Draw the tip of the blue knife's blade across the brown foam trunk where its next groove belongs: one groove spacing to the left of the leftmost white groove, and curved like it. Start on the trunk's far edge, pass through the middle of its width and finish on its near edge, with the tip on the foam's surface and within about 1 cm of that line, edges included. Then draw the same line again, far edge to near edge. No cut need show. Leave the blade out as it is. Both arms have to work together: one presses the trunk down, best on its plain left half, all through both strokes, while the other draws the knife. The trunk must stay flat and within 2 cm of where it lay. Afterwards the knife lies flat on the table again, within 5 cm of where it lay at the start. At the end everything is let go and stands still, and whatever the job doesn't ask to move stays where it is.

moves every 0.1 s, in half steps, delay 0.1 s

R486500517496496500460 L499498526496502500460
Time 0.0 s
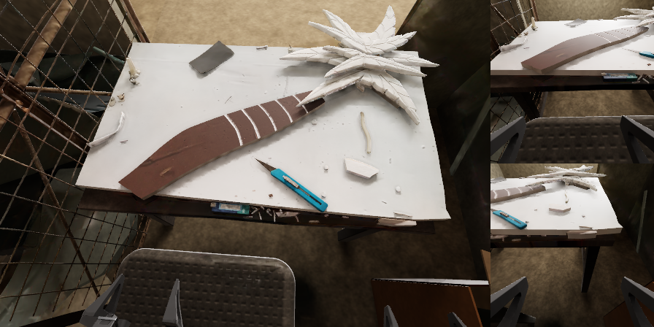C567 R568624235508538592600501491099e569620117 L453622247506536593600502493099e433619131

R473498537492492499460 L497500551492506501460
R454494567490490499460 L495494589492506503460
R444492584492488499460 L488498604490506505460
R434496589492488501460 L491504609488506503460
R434506583488490499476 L490510607486506503467
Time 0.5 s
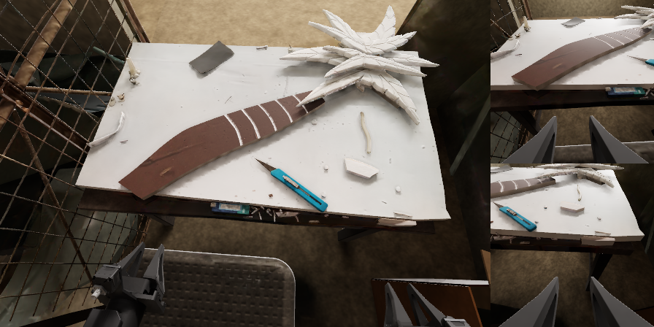C567 R561624246502546589600499498024e569620128 L453620264510541590599501489024e431618146

R434508583488490501500 L494516607486506503487
R434508585488488501500 L492520607486506503500
R438510586488488499500e494476601 L492526607486506503500
R440512586488490499500e496468601 L488530606484506506500
R445518580486488499500 L489534597482506504500
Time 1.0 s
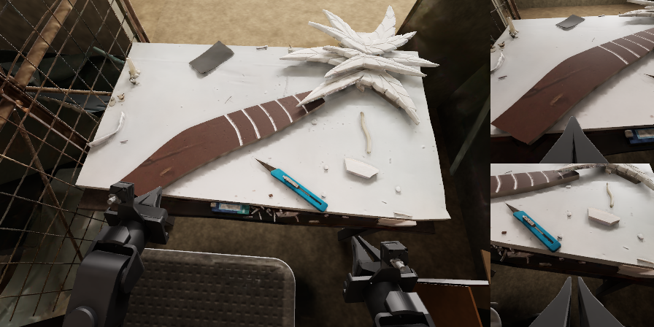C567 R545626268494556583600498509007e565616153 L453621294515549586598501482000e431607176

R449520575486488499500 L491536589484504504500
R456522565486488499500 L491542573484504504500
R461522556486488501500 L492548559482506504500
R474522543486490499500 L488546541482506504500
R481520536486492499500 L485542532482504506500
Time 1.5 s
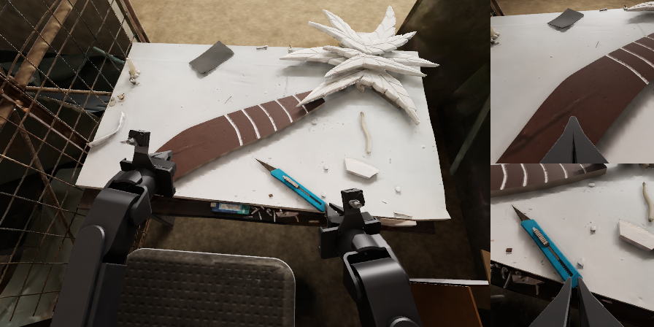C567 R538630283487565575598499518007e564608171 L455625313520556580597499476000e432593197

R484512524492494501500e510474537 L484534518482504506500
R486506517e508480525 L487528507482504506500
R495504509 L486518501490502505500
R511504505 L486514497494502505500
R509496505 L485512495
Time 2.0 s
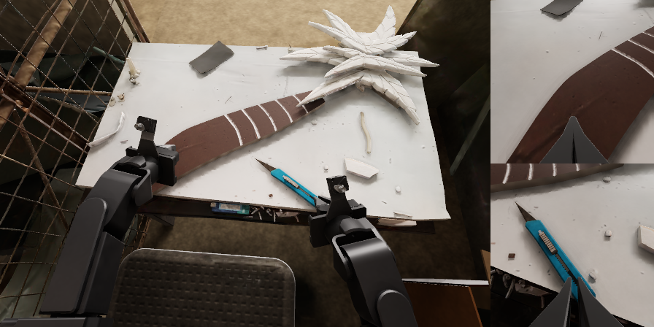C567 R534633286483568572598501522007e565604176 L455628316522563575596498474000e432585204

R505494506 L486506497
R505494506 L488504499
R505494506 L488502501
R505496506 L490502501
R502498504 L494502501
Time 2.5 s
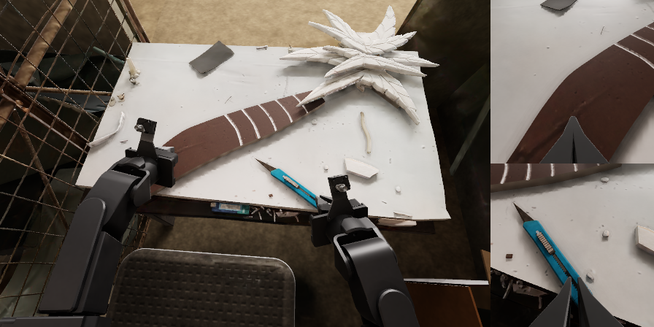C567 R535632286484567572598500521007e565604177 L453629316521564574596499473000e432584205

hold
hold
hold
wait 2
R497508508
R496516517
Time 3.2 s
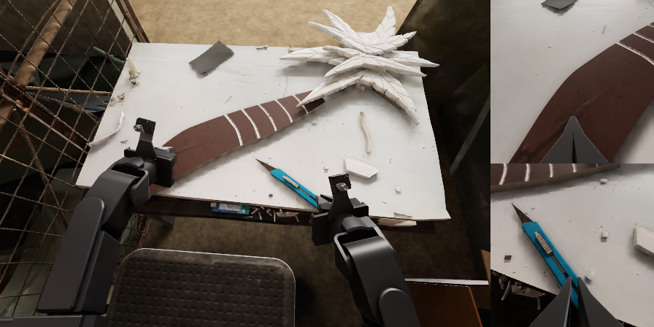C567 R535633287484567573598500521007e565603178 L453630316521564574596500473000e432584205

R492522517
R487522515
R484526502
R483526488
R484526481e505508489
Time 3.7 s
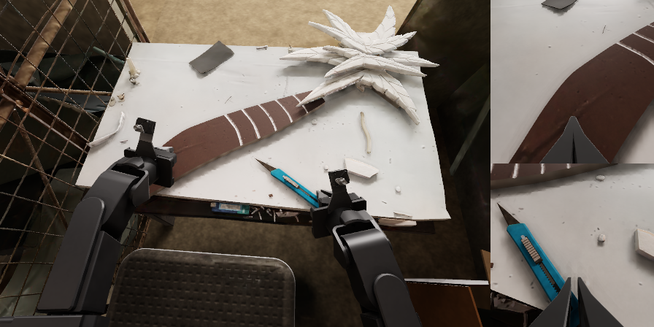C567 R536636290485567573598499520007e565601180 L453630316521564574596500473000e432584205

R486532477e507508487
R487538473
R493542471
R483542468494506499500
R472542465492510499500
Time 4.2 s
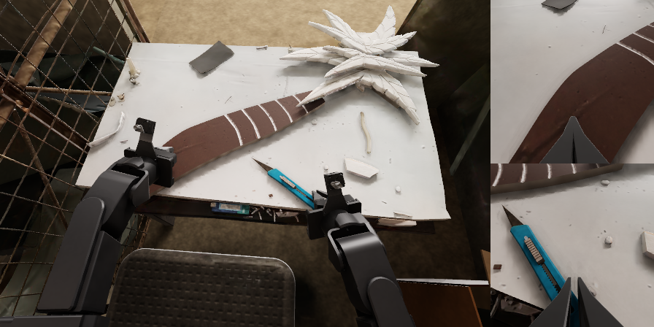C567 R535636290485564575598499519007e565601180 L453630316521564574596500473000e432584205

R461538468490506501500
R453534470490504503500
R463532473492502503500
R467532475492496503500e497506494
R480524482492496501500e506498499
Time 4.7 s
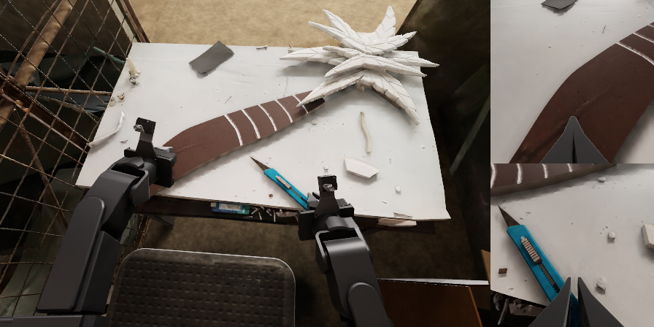C567 R530636289490564576599501512007e562602180 L453630316521564574596500473000e432584205

R487514489494496497500
R496496502494500499500
R493480515
R493474509506480503540
R494466499517460510540
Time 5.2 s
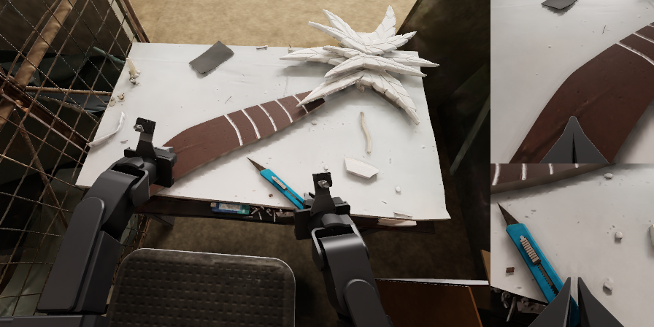C567 R528635289487567573599501517014e564601181 L453630316521564574596500473000e432584205

R522480476523448510530
R538496462527442509510
R532516459521448506500
R517524468515456507500
R505524485509470505500
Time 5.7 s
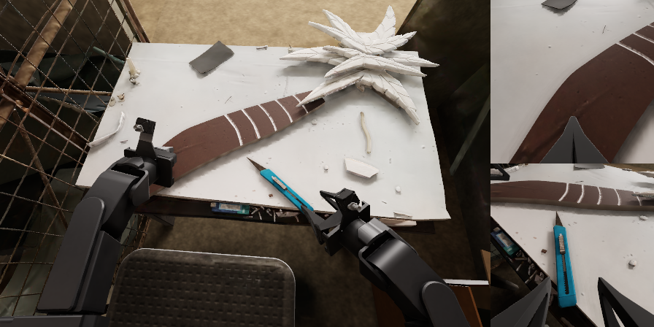C567 R530631282441545567576502565050e582597179 L453630316521564574596500473000e432584205

R506514501506482499500
R502506502502490498500
R506510499
R502506498
R500504498
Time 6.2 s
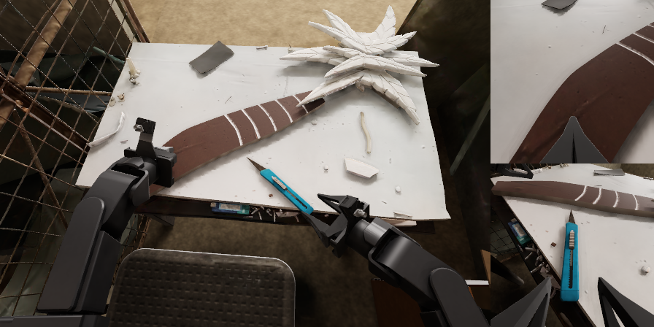C567 R530632283435543563570501571050e585593182 L453630316521564574596500473000e432584205

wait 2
R490506499500502500500 L500512496
R484510498 L499526494
R471512495 L497532490
R463514494500500502500 L497530486
R463520492 L499522488
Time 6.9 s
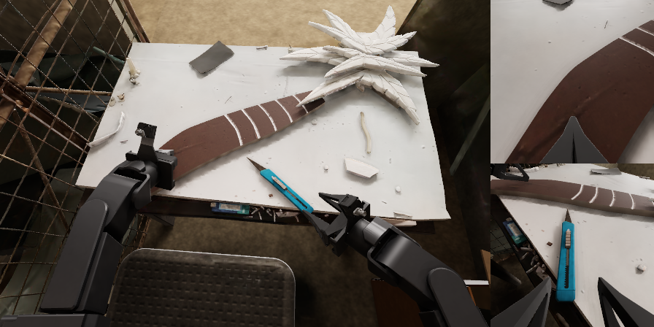C567 R529632284437542565572499569050e584593183 L452633315521564574596500473000e432584205

R471530491 L501518488
R483534496 L500524484
R488530501 L500526484
R486520499 L501520488
R486508499 L501524486
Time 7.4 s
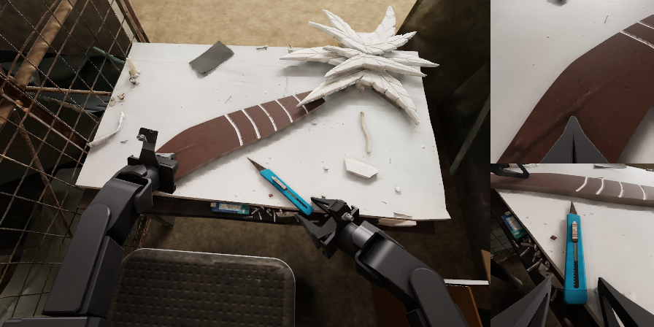C567 R527638283437542565572500570050e582593183 L453635314521563575596500473000e431585204

R485508495 L498524484
R487512491 L498526484
R487516487 L498530482
R489518487 L498532480
R488520485 L498532480
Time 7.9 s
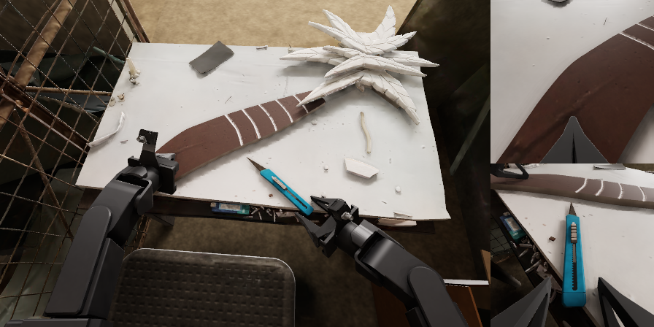C567 R527638283437542565572500570050e582593184 L453635314521562576596500473000e431586203

R488520485 L498532480
R488520485 L498532480
R488518485 L498532480
R488520485 L498532480
R488518485 L498532480
R488520485 L496532482494498501500
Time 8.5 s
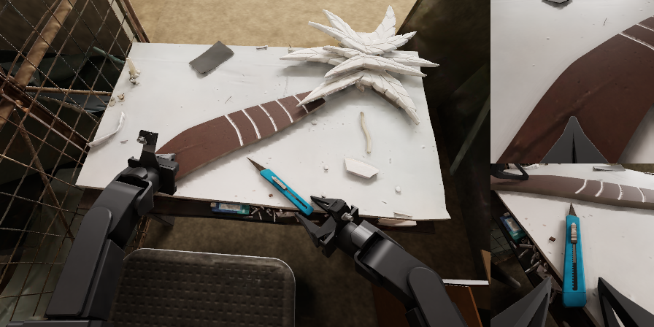C567 R527638283437541566572500569050e582593184 L453635314521561576596500473000e431586203

R489518487 L496532482494498501500
R491518487 L496532480494500501500
R491518487 L498532482494500501500
R490498497 L496532482494500501500
R489478507 L496532482494500501500
R491484507 L494532482494498501500
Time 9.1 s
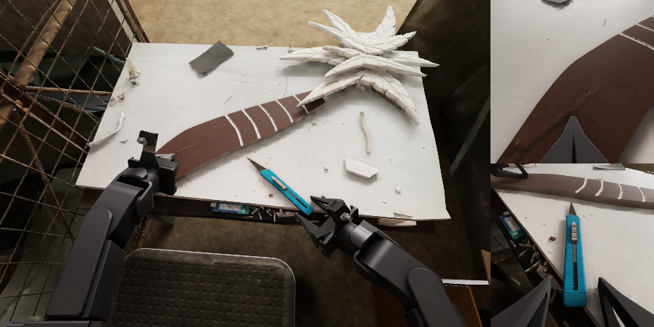C567 R527638283437543565572499570050e582593184 L453635314521561577596500473000e431586203

R491490509 L496532482492500501500
R493494511502500504480 L496532482492500501500
R495498511502500502480 L496532482492498501500
R495498507500500500460 L496532482492500501500
R490498503500498500471 L496530482494500501500
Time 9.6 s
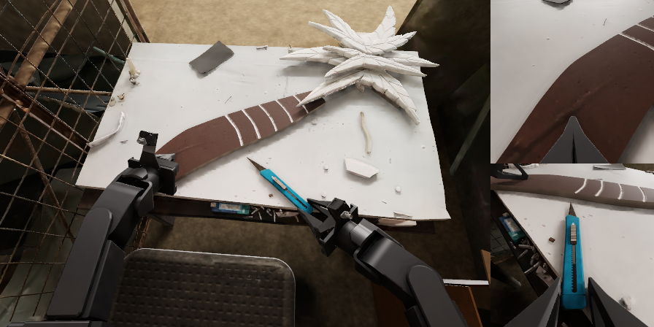C567 R527638284437542565572500569023e581593184 L453635314521561577596500473000e431586203

R488498501500498500477 L494532482494498501500
R490498501498498500477 L496532482492500501500
R490498501498498500477 L496532482492500501500
R491474507509496487490 L496532482494498501500
R491452513517492472490 L498530482494500501500
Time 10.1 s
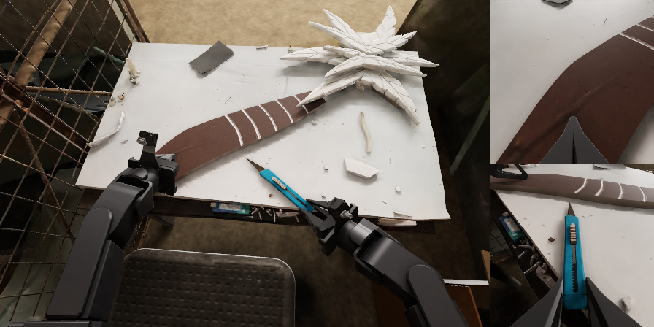C567 R527638284438544565571497570023e581592185 L453635314521561577596500473000e431586203

R490436519525488467490 L496532482492500501500
R493422529527490471490 L494532482492498501500
R494418541527492469490 L496532482492500501500
R487406550531490469490 L496530482494500501500
R477408552531488471490 L496532482494498501500
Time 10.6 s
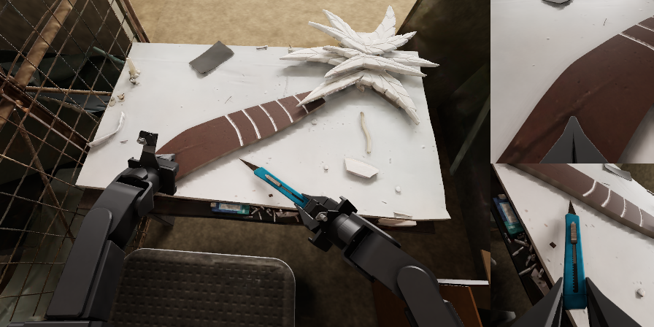C567 R524632287446552567560468573023e582590187 L453635314521561577596500473000e431586203

R473418549529490471490 L496532482492500501500
R468428547527490471490 L496532482492500501500
R454430543527488471490 L496532482492498501500
R452434545527488471490 L496532482492500501500
R456440544525488471490 L496530482494500501500
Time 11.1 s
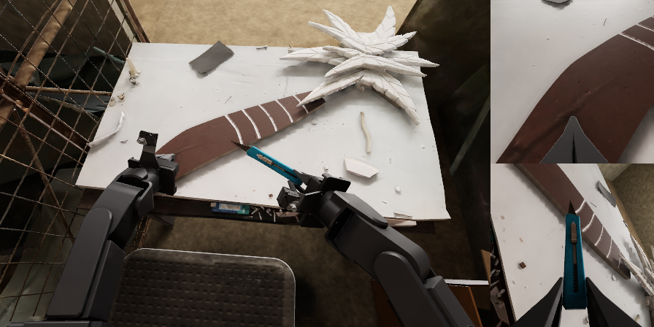C567 R518619297457551574537435566023e578580196 L453635314521561577596500473000e431586203

R462450544523490470490 L494532482494498501500
R464452544523492470490 L496532482492500501500
R460454542523490470490 L496532482492500501500
R456456540525490469490 L496532482494498501500
R458460540525492469490 L498530482494500501500
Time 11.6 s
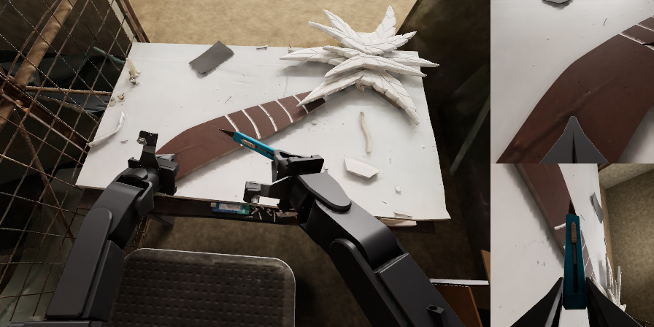C567 R511615304464549580512418555023e569572203 L453635314521561577596500473000e431586203

R458468538523490472490 L496530482492500501500
R474474527512494483490 L494532482492498501500
R482478526511498485490 L496532482494498501500
R485476528516496480490 L496532482494500501500
R480480526516496480490 L496530482494500501500
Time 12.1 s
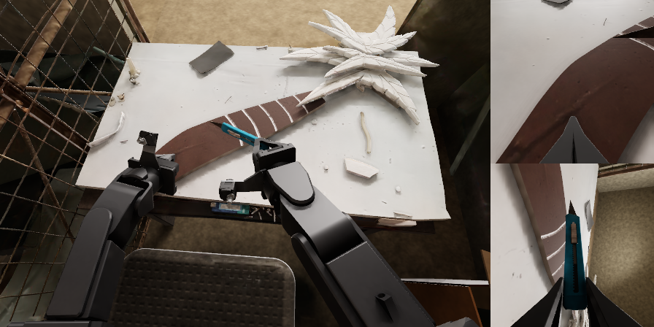C567 R504614310470544585488410542023e557566208 L453635314521561577596500473000e431586203

R478474518511496491490 L494530482492498501500
R483478514511496489490 L496532482492500501500
R492478517515496485490 L496530482494500501500
R489480515514496483490 L494532482494498501500
R483476514511496487490 L496532482494498501500
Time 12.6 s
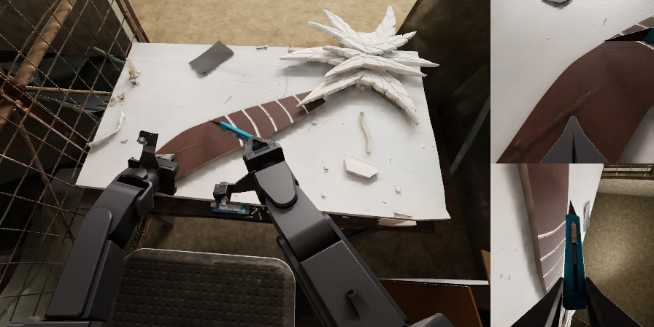C567 R500615311472540587476409534023e551564209 L453635314521561576596500473000e431586203

R487478511508498495490 L498532482494500501500
R497480510 L496532482494500501500
R503486508 L496532482492500501500
R501484508 L494532482492500501500
R501482508 L496532482492498501500
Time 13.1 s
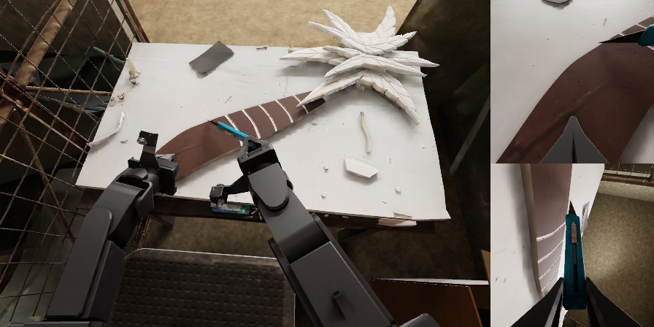C567 R499615312473539588471409531023e548564209 L453635314521561577596500473000e431586202

R499482508 L496532482492498501500
R497480508 L496530482494500501500
R497480508 L496530482494500501500
R497480506 L494532482494498501500
R494484505 L496532482494500501500
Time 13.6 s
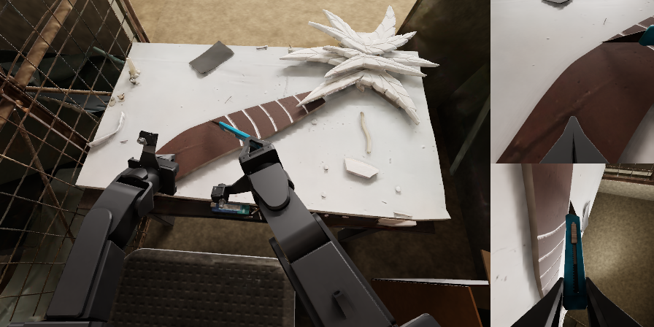C567 R499615312473539588471409531023e548564209 L453635314521561577596500473000e431586202

R496484504 L496532482492500501500
R499486506 L496530482492498501500
R496488504 L496530482492500501500
R498494502 L496532482494500501500
L494532482494498501500
L496532482494498501500
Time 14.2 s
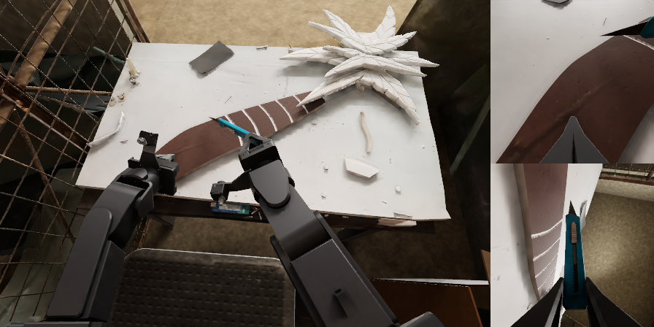C567 R499613313473538589471409530023e548563209 L453635314521561577596500473000e431587202

L496532482492500501500
L496532482492500501500
L494532482494498501500
L494532482494498501500
L496532482492500501500
L496532482492500501500
R499504492 L494530482492498501500
R499506486500504500490 L494530484492498501500
R496506484 L496530484494500501500
R507514485498502500490 L496530484494500501500
R515518487498506500490 L494532482494498501500
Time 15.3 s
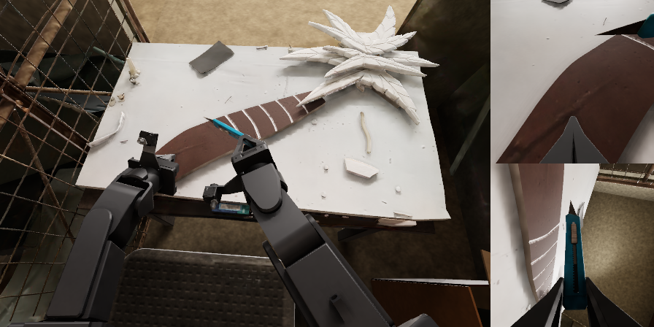C567 R496613311474537589471409530023e549564209 L453635314521561577596500473000e431587202

R511514487 L494532482492498501500
R507514487498504502490 L496532482492500501500
R507510493 L496530482494500501500
R510506497 L494530484494498501500
R512506501 L496532482492498501500
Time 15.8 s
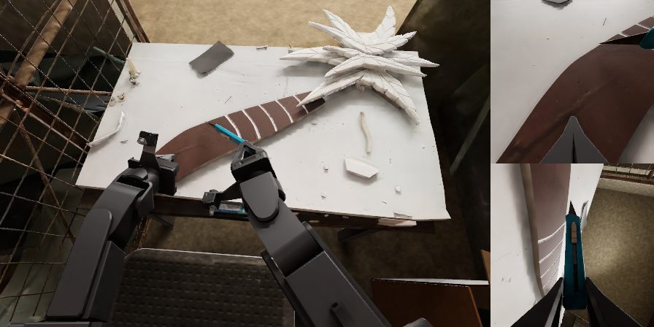C567 R496614309477537590472409530023e551567208 L453635314521561577596500473000e431587202

R512506501 L496532482492500501500
R514508501 L496532482494500501500
R514508501 L494530484494498501500
R510506499 L496532482492498501500
L496532482492500501500
R496498498 L496530484494500501500
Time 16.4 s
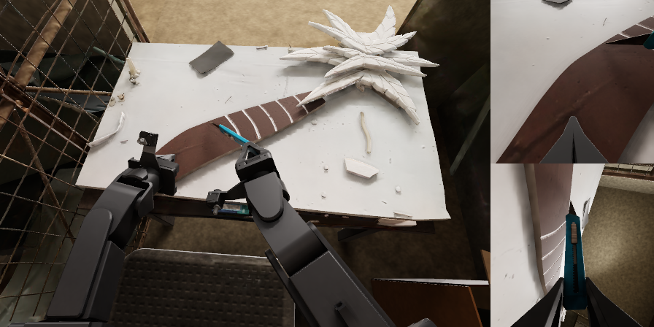C567 R499615309478538590473409531023e552567208 L453635314521561577596500473000e431587202

R496498498 L494530484494498501500
L494532482492498501500
L496532482492500501500
L496532482492500501500
L494530484492498501500
R500502502 L494530484492498501500
R500506504 L496530482492500501500
R502510502 L496530482494500501500
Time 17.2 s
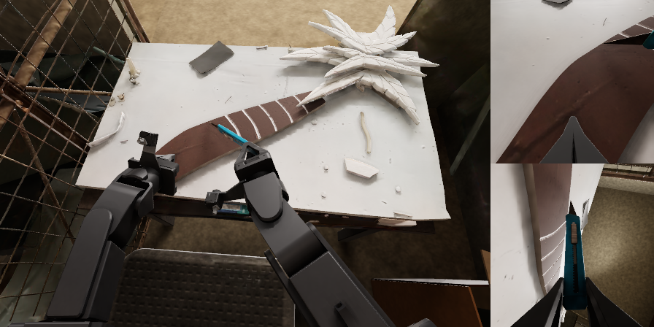C567 R498615309477537590473409531023e552567208 L453635314521561577596500473000e431587202

R504514500 L494530484494498501500
R498514496 L496532484494498501500
R497516494 L496532482492500501500
R497512492 L496532482492500501500
R497510490500502498490 L494530484492498501500
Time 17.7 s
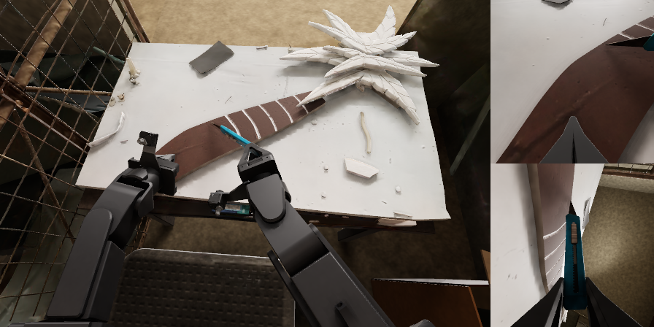C567 R499617309477537590474409531023e552568207 L453635314521561577596501473000e431587202

R498510482500504498490 L494530484492498501500
R498510478498504498490 L496530484494500501500
R502510478498506498490 L496530482494500501500
R504508478498506500490 L494530484492498501500
R504510476498506500490 L496530484492498501500
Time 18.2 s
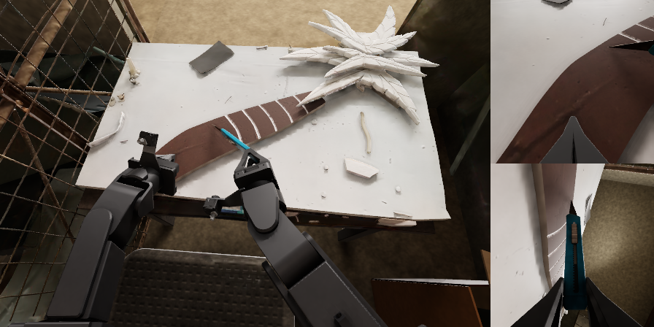C567 R499617305483537591475409532023e554571206 L453635314521561577596501473000e431587202

R506508475500506500490 L496530482492500501500
R501508474498506500490 L496530484494500501500
R501508474498506500490 L494530484494498501500
R501508474498506500490 L496530484492498501500
R501508474498506500490 L496532482492500501500
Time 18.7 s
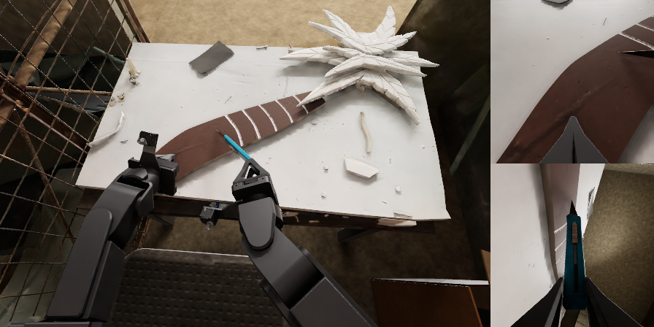C567 R499617300489537592477409534023e558574204 L453635314521561577596501473000e431587202

R501506472500506500490e514508495 L496530482494500501500
R501508472500506500490e514508495 L494530484494498501500
R499506472502504496490 L496530484492498501500
R497504470500504498490 L496530482492500501500
R493504467498502500490 L496530482494500501500
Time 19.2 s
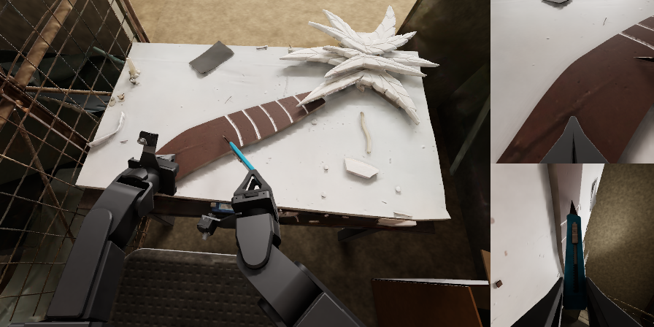C567 R500617293497537593480409536023e561578202 L453635313521561576596501473000e431587202

R497504468500504500490 L494530484494498501500
R497506468500504500490 L496530484494498501500
R497506468498504500490 L496530482494500499500
R498506478 L496530482494500501500
R500506482 L496530484494498501500
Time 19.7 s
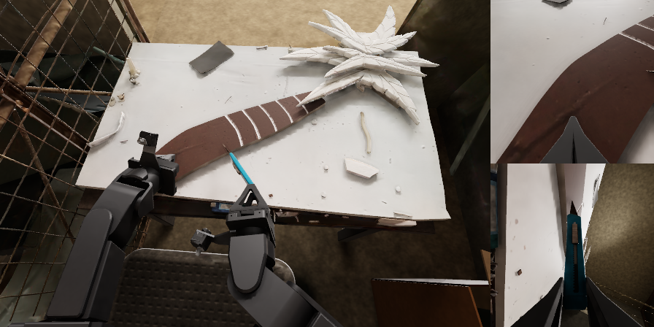C567 R499617286500537593482409537023e563581199 L453635314521561577596501473000e431587202

R502506482500502498490 L496530484494498501500
R502506480 L496530482492500501500
R498506484 L496530482492500501500
R501506486 L496530484494498501500
R503506486 L496530484494498501500
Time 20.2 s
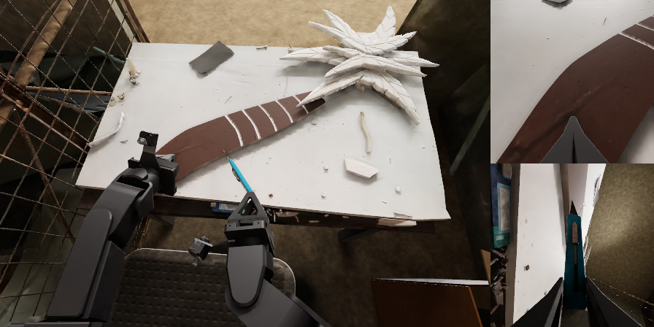C567 R500617283502537593482409537023e564583198 L453635313521561576596501473000e431587202

R502506482500502498490 L496532482494500499500
R500506484 L496530482494500499500
R497506490 L494532482492498501500
R500506496 L496532484492498501500
R502506498 L496532484492498501500
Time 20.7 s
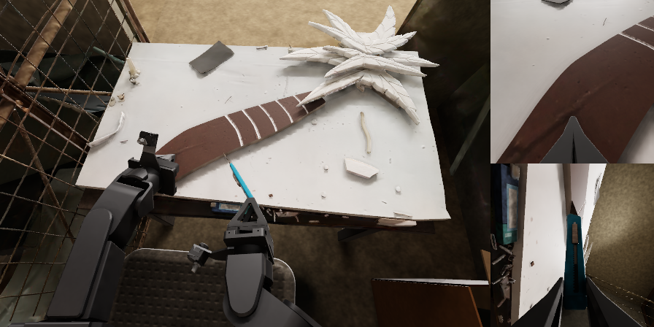C567 R500617280503537593482409537023e565584197 L453635314521561577596501473000e431587202

R502506498 L496530482492500501500
R502506498 L496530482492500501500
R502506500 L494530484494498501500
R502504500 L496532484494498501500
R502504500 L496532482492500499500
R502504500 L496530482492500499500
R502504500 L494530484492498501500
L496530484494498501500
R502478496 L496530484492498501500
R501454494 L496530482492500499500
R502432500 L496530484494500499500
R499412508504500504490 L494530484494498501500
R495410533509490507490 L496532484492498501500
R495426549509482507490 L496530482492500501500
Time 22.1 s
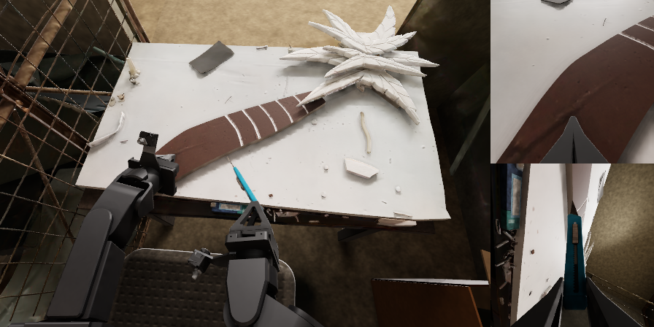C567 R499609279499540592480410539023e568580199 L453635314521561577596501473000e431587202

R507454572506486501490 L496530482492500501500
R505470590504486500490 L494530484492498501500
R502484600504488498490 L494530484492498501500
R489490597504488496490 L496530484492498501500
R483504590502486496490 L496530484494500499500
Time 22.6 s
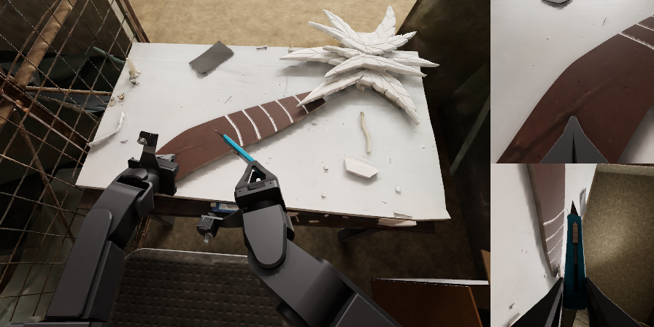C567 R500605296485539591477409535023e567571204 L453635314521561577596501473000e431587202

R489510592504486496490 L496532482494500499500
R508518578502488496490 L494532482492498501500
R522526560501490494490 L496532484492498501500
R521522530501500494490 L496530482492498501500
R513516507499510494490 L496532482492500501500
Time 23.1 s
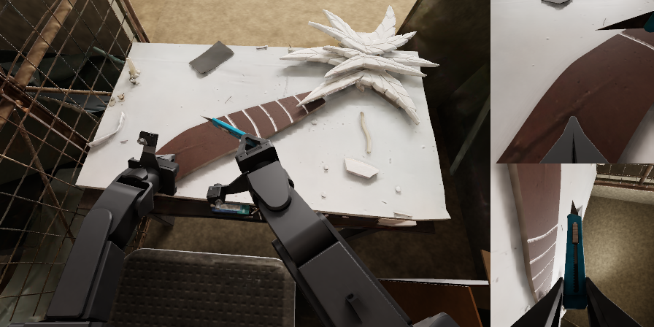C567 R499612311471538588472409531023e552563209 L453635314521561577596501473000e431587202

R485498493502506500490 L496530484494500499500
R473496489 L494532484494498499500
R471496489502500502490 L494532484492498501500
R477490494 L494532482492498501500
R478486498 L496532482492498501500
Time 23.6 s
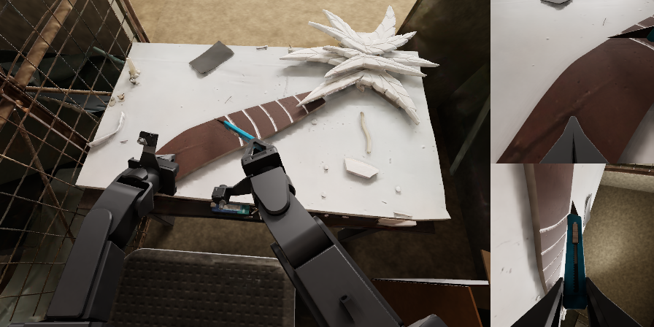C567 R501615310479539590472410533023e551565209 L453635314521561577596501473000e431587202

R478482500 L496530484492498501500
R478484500 L496530482492500501500
R478484500 L496532482492500501500
R480484500 L494530484492498501500
R480484500 L494532484492498501500
R484488500 L496532482494498501500
R492492501 L496530484494498501500
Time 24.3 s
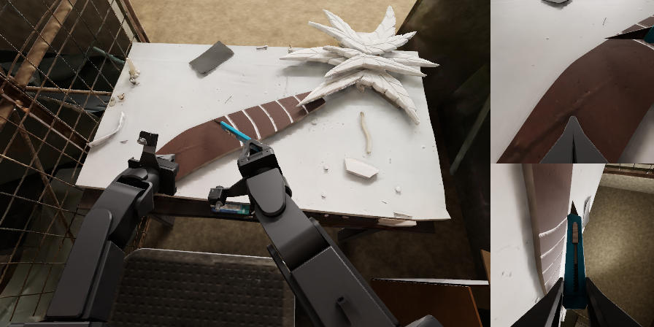C567 R499615310477539589472409532023e550565209 L453635314521561577596501473000e431587202

R498494502 L496532482492500499500
R502496502 L496532482492500499500
R502496502 L494532484492498501500
R502496502 L496532484492498501500
R502496502 L494532484492498501500
R502498502 L496530484494498501500
R502496502 L496530484492500499500
R502498502 L496532482492500499500
L494530484494498501500
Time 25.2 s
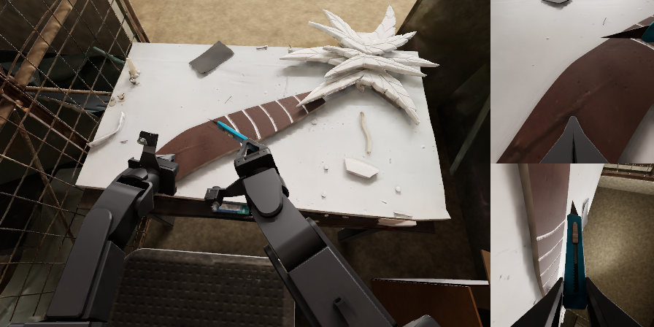C567 R498614310477538590472409532023e550565209 L453635314521561576596501473000e431587202

L494532484494498501500
R504502502 L494532482492498501500
L496530482492498501500
R504502500 L496530484492498501500
L496532484494500499500
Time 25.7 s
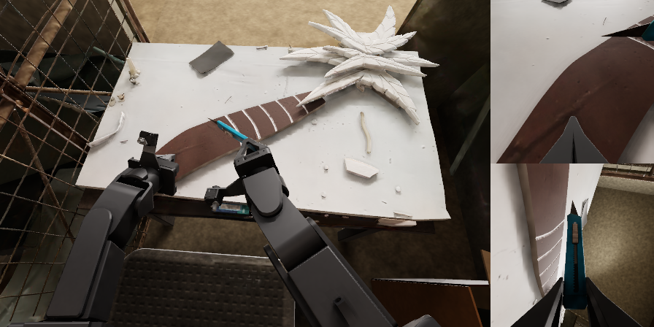C567 R498614310477538590472409531023e550564209 L453635313521561576596501473000e431587202

L496532482494500499500
L494532482492498501500
L494530482492498501500
L496530482492498501500
L496532482492498501500
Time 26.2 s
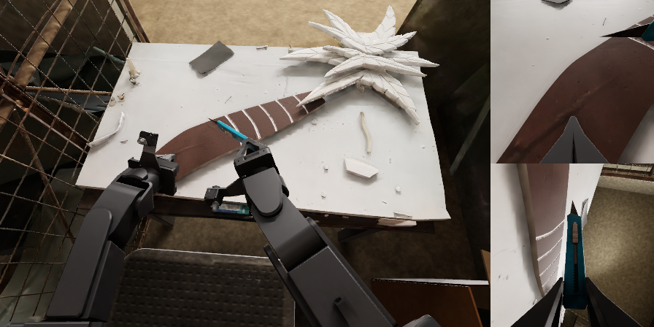C567 R498614310477538590472409531023e550564209 L453635314521561576596501473000e431587202

L496532484494500499500
L496532484494500499500
L494532482492498501500
L494532482492498501500
L496530482492498501500
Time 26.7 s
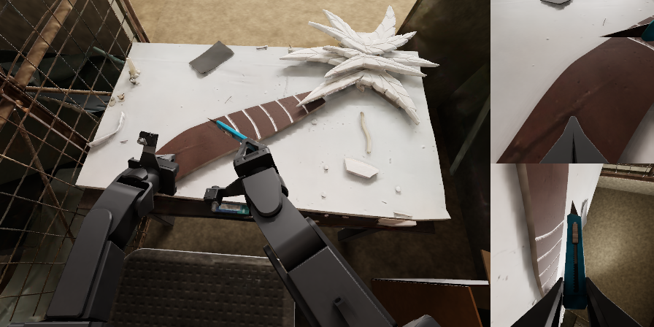C567 R498613310477538590473409531023e551565209 L453635314521561577596501473000e431587202

R508510495 L496530482492498501500
R511518489 L496532482492498501500
R509524487 L496532484494498499500
R505532485 L496532484494500499500
R497528486 L496532482494500499500
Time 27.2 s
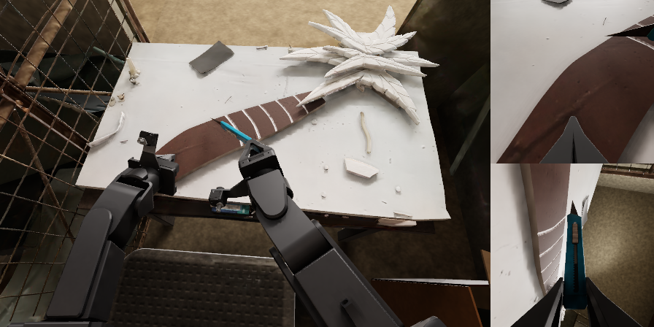C567 R500615309477537590473409531023e552566208 L453635314521561577596501473000e431587202

R497522488 L494532482492498501500
R499516488 L496530482492498501500
R501514488500502500490 L494530482492498501500
R500512484500504500490 L496532482492498501500
R496510478498506500490 L496532484494498499500
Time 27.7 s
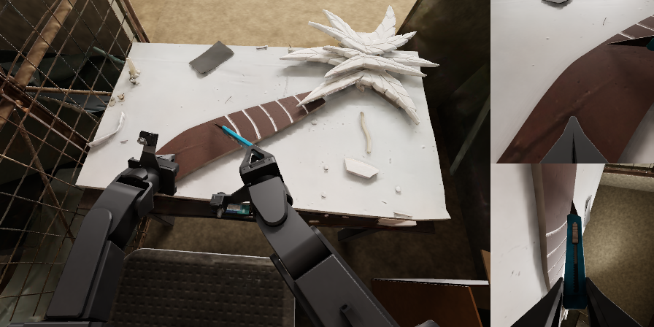C567 R501617307480537591474409531023e554568207 L453635313521561576596501473000e431587202

R493508475498506500490 L496532482494500499500
R493508473498504502490 L496532482492498499500
R495510472498504502490 L494532482492498501500
R497510472498506502490 L496532482492498501500
R495510472498508502490 L496530482492498501500
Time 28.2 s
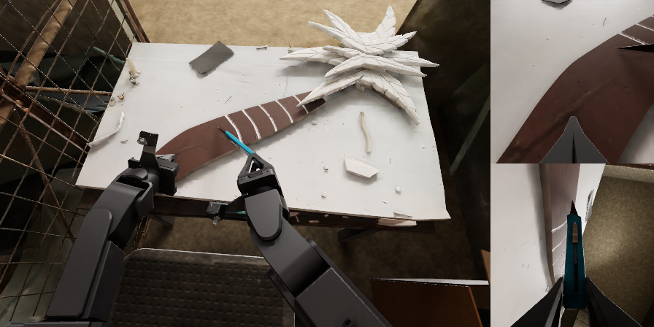C567 R501617303485536592474409532023e557571206 L453635314521561577596501473000e431587202

R495510472496506504490 L496530484494500499500
R495510470496506504490 L496530484494500499500
R499510470498508502490 L494532484492498501500
R497510470498506502490 L496532482492498501500
R495508470496506502490e511510493 L496532482492498501500
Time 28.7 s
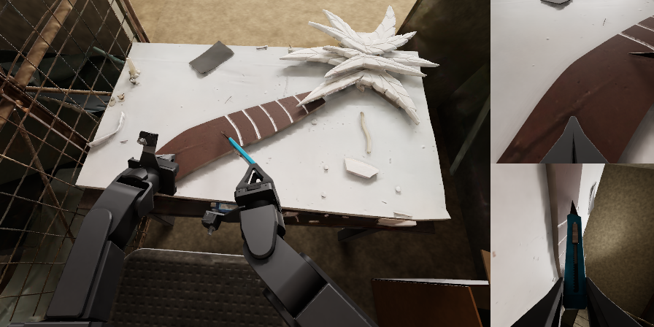C567 R501617296493536593477409534023e561575203 L453635314521561577596501473000e431587202

R497508468496506502490 L496532482492498501500
R497508468500504500490 L496530482492498501500
R493512465498504500490 L496530482494500499500
R490514463498504500490 L496530484494500499500
R491508465498504502490 L494532484494498501500
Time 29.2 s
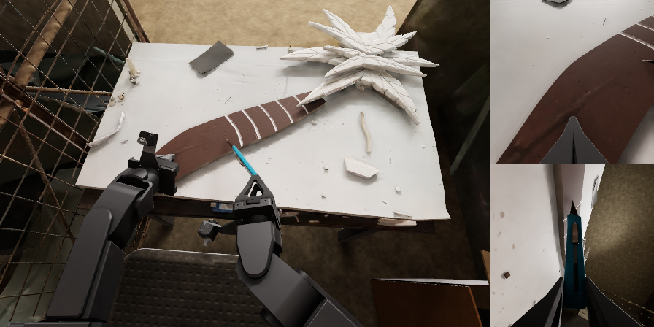C567 R501617290499536593480409536023e563578201 L453635313521561577596501473000e431587202

R495510464 L496532484492498501500
R498510476 L496532484492498501500
R498508478498502502490 L496532482492498499500
R498508478 L496530482492500499500
R493510475 L496530484492500499500
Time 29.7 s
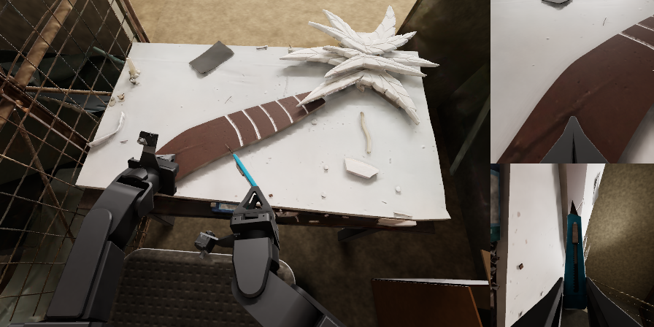C567 R501617285501536593481409536023e565580200 L453635313521561577596501473000e431587202

R496510482498502500490 L494532484492498501500
R500508484 L496530484492498501500
R496508482 L494530484492498501500
R494510478 L496530484494498499500
R498510482 L496532482494498499500
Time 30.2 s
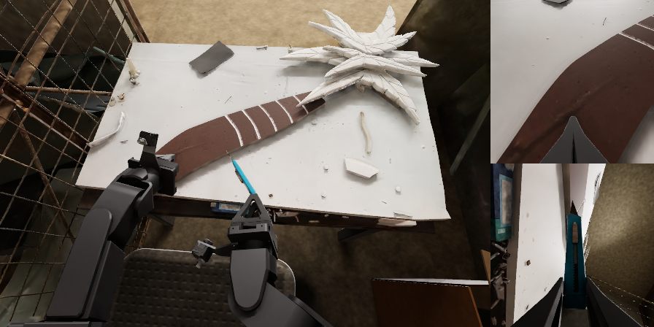C567 R501617281502536593481409536023e566582198 L453635313521561576596501473000e431587202

R499508488 L496532482492498499500
R499508494 L496532482492500501500
R497510494 L496530484494500501500
R497510494 L494530484494498501500
R497510494 L494532482492498501500
R500508496 L496532482492498499500
R500508496 L496532482492498499500
R500506496 L496530484494498501500
R500506496 L496532482492500501500
R500506498 L496532482492500499500
R500506498 L494530484494498501500
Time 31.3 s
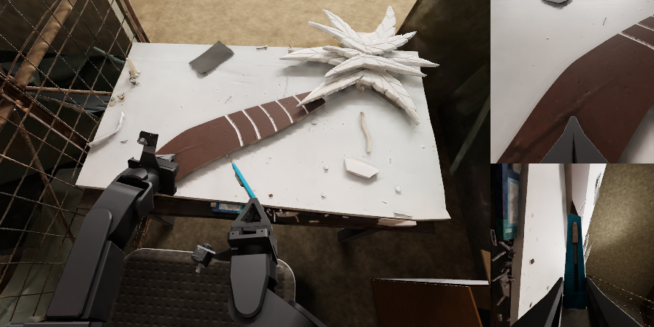C567 R501617280502537593481409536023e567583198 L453635314521561577596501473000e431587202

R500506498 L494532484494498501500
R500504498 L496532482492498499500
R500504498 L496530482492498499500
R500504498 L496530484492498499500
L496532484494500501500
R502478498 L496532482494498501500
R501454494 L494530484492498501500
R512450503498502516490 L496530482492500499500
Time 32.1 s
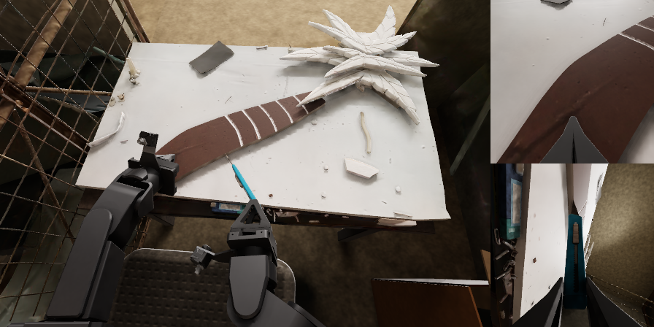C567 R501618278503540592481410539023e567583197 L453635314521561577596501473000e431587202

R522444516497506532490 L496530484492498499500
R534448523496508537490 L496508496492498501500
R536458519495506535490 L495488509492498501500
R542470516495508535490 L496466522
R544472518495508535490 L497448532
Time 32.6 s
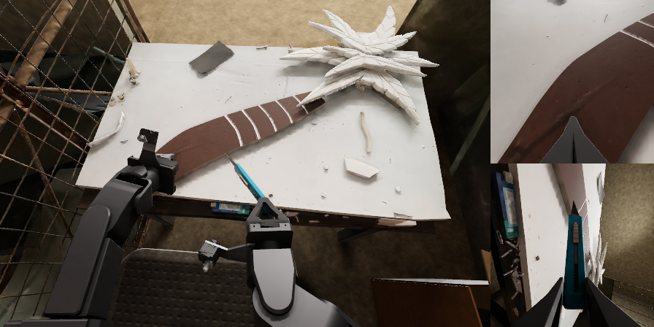C567 R507613279493549587509414549023e575584194 L452635314520565573596501473000e431586202

R546478518495508535490 L500434516506496497540
R548480519495508535490 L499430494512492495540
R546488520495508533490 L502442462518494494540
R546490520495508531490 L498456440514494495531
R534490517498506520490 L500454460514496495518
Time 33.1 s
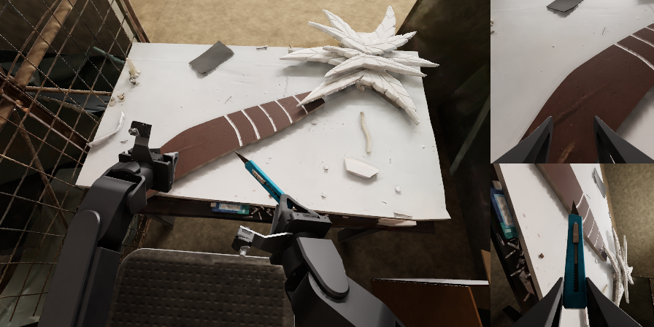C567 R514614280479553582536426557023e582588189 L452627307517564575597501477052e431593196

R538492518498508518490 L500446464518494496508
R538500518495508527490 L499450452516492494500
R540500520496508518490 L501462454514496495500
R546506520496510518490 L503482447510494495500
R540504520495508527490 L502476441512492495500
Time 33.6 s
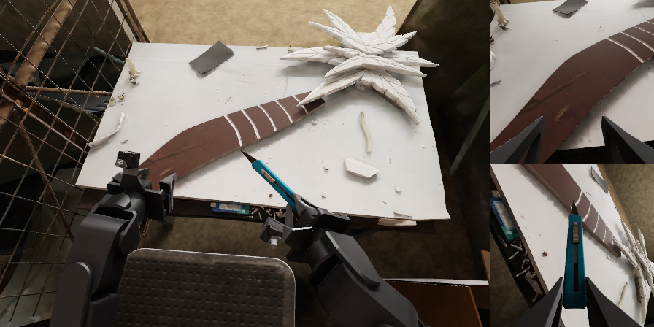C567 R519617281470554579551439560023e585590185 L451623296514559579598502482059e429605181

R536504517496508518490 L507470453514496495500
R544512518494510519490 L504482457510496497500
R540514518493508529490 L498480460512492497500
R546524520491510531490 L501474466514490495500
R548530517489512529490 L503486472512490495500
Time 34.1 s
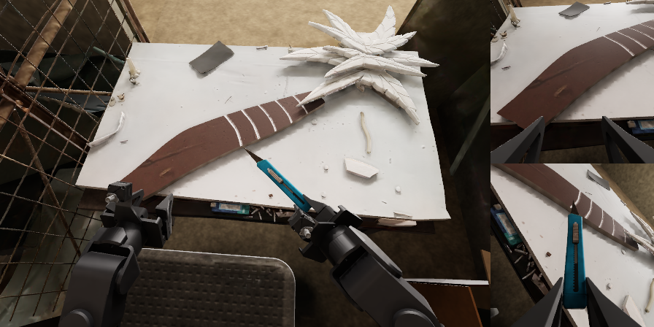C567 R524621282460551576565458563023e587593181 L451621285511554584599501486059e430611171

R544534516487512529490 L503484490510494497500
R536532517489510531490 L500482498506498497500
R530532517489510529490 L496482502
R523530514490510523490 L496484502
R511522513494508519490 L496484502
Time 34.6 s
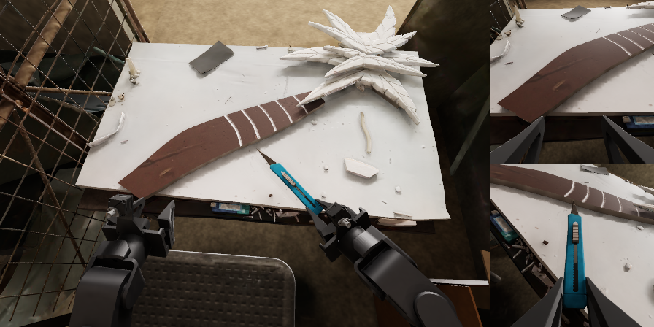C567 R532632282450547573578487561023e587595178 L453621282509551585599501489059e432613167

R499512512496504517490 L496484502
R497506514495504515490 L498488502
R502502516497504512490 L500492502
R502498516499504508490 L500496502
R502498516
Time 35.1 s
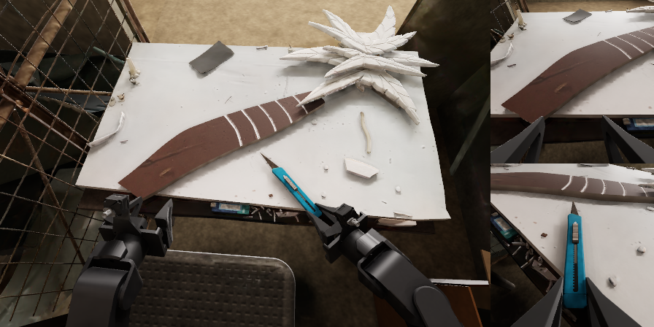C567 R531637281446544571579499561023e586596178 L452620283509550586599500490059e432613166

R500494516
R501496514
R501494512
R501494512
R501494512
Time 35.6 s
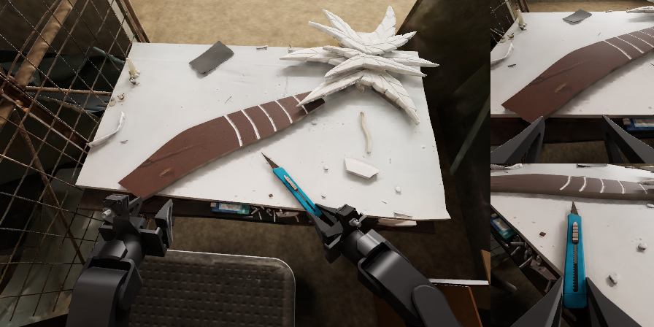C567 R532638282445542572580501560023e585596178 L452620283509550586599500490059e432613166

R501494512
R501494512
R499496510
R499498508
R500498504
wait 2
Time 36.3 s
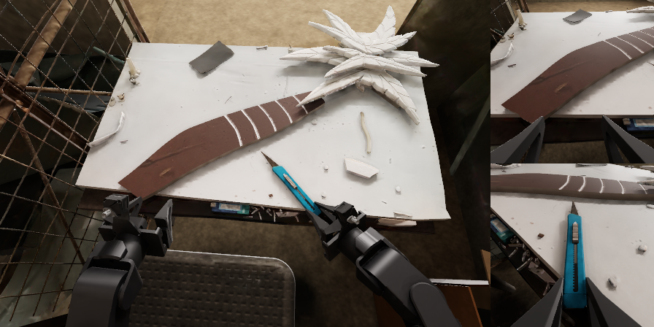C567 R531638283446543572580501560023e585596179 L452620283509550586599500490059e432613166

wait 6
R500498502500500500514
R500498502500500500513
R500498502502500500511
hold
hold
hold
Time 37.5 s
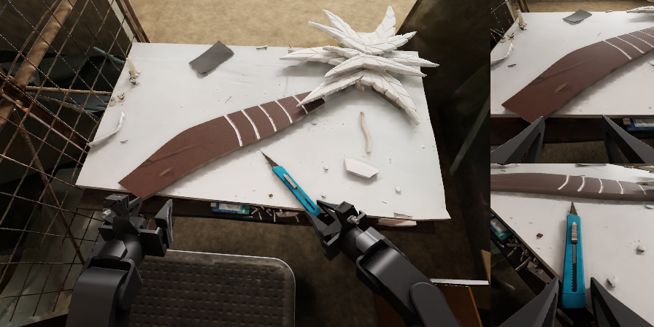C567 R532638283446543572580500560034e585596179 L452620283509550586599500490059e432613166

hold
R505480493
R509462487
R523442470504500502508
R538442452504500502508
R539456448504500502523
R532462455504500502520
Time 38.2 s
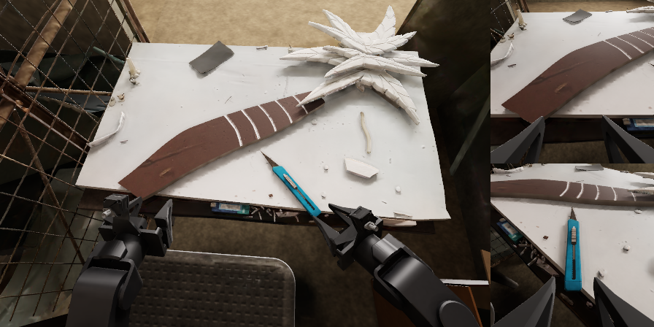C567 R538629276447545572581500559049e591598172 L452620283509550586599500490059e432613166

R517470466504498502511
R512476475
R509488485
R503494492
R501498494
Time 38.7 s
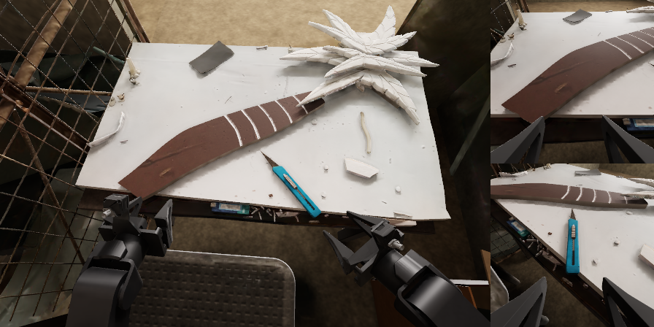C567 R540626272446544572580500560059e596599166 L452620283509550586599500490059e432613166

R501498494
R501498494
R501498494
R504498496
R504500498
hold
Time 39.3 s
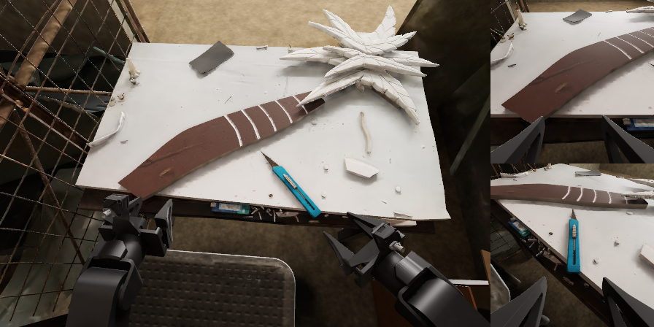C567 R540625271446543572580500560059e596599166 L452620283509550586599500490059e432613166

hold
hold
hold
hold
hold
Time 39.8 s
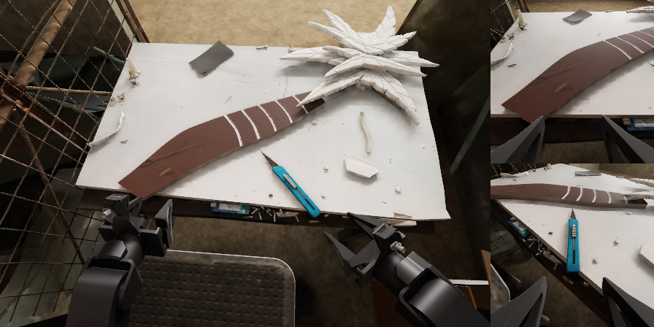C567 R540625271446543572580500560059e596599165 L452620283509550586599500490059e432613166

hold
hold
hold
hold
hold
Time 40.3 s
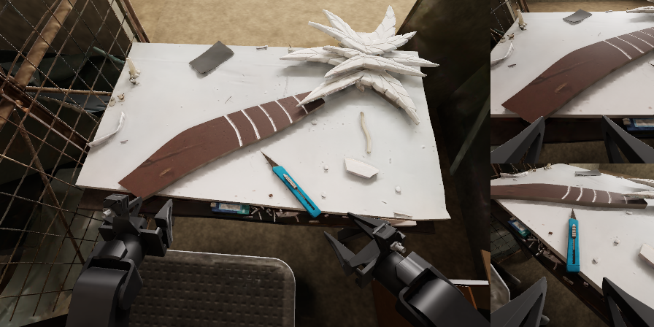C567 R540625271446543572580500560059e596599165 L452620283509550586599500490059e432613166

hold
hold
hold
hold
hold
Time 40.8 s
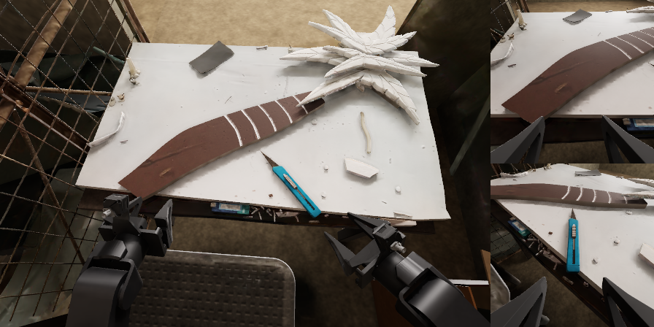C567 R540625271446543572580500560059e596599165 L452620283509550586599500490059e432613166

done
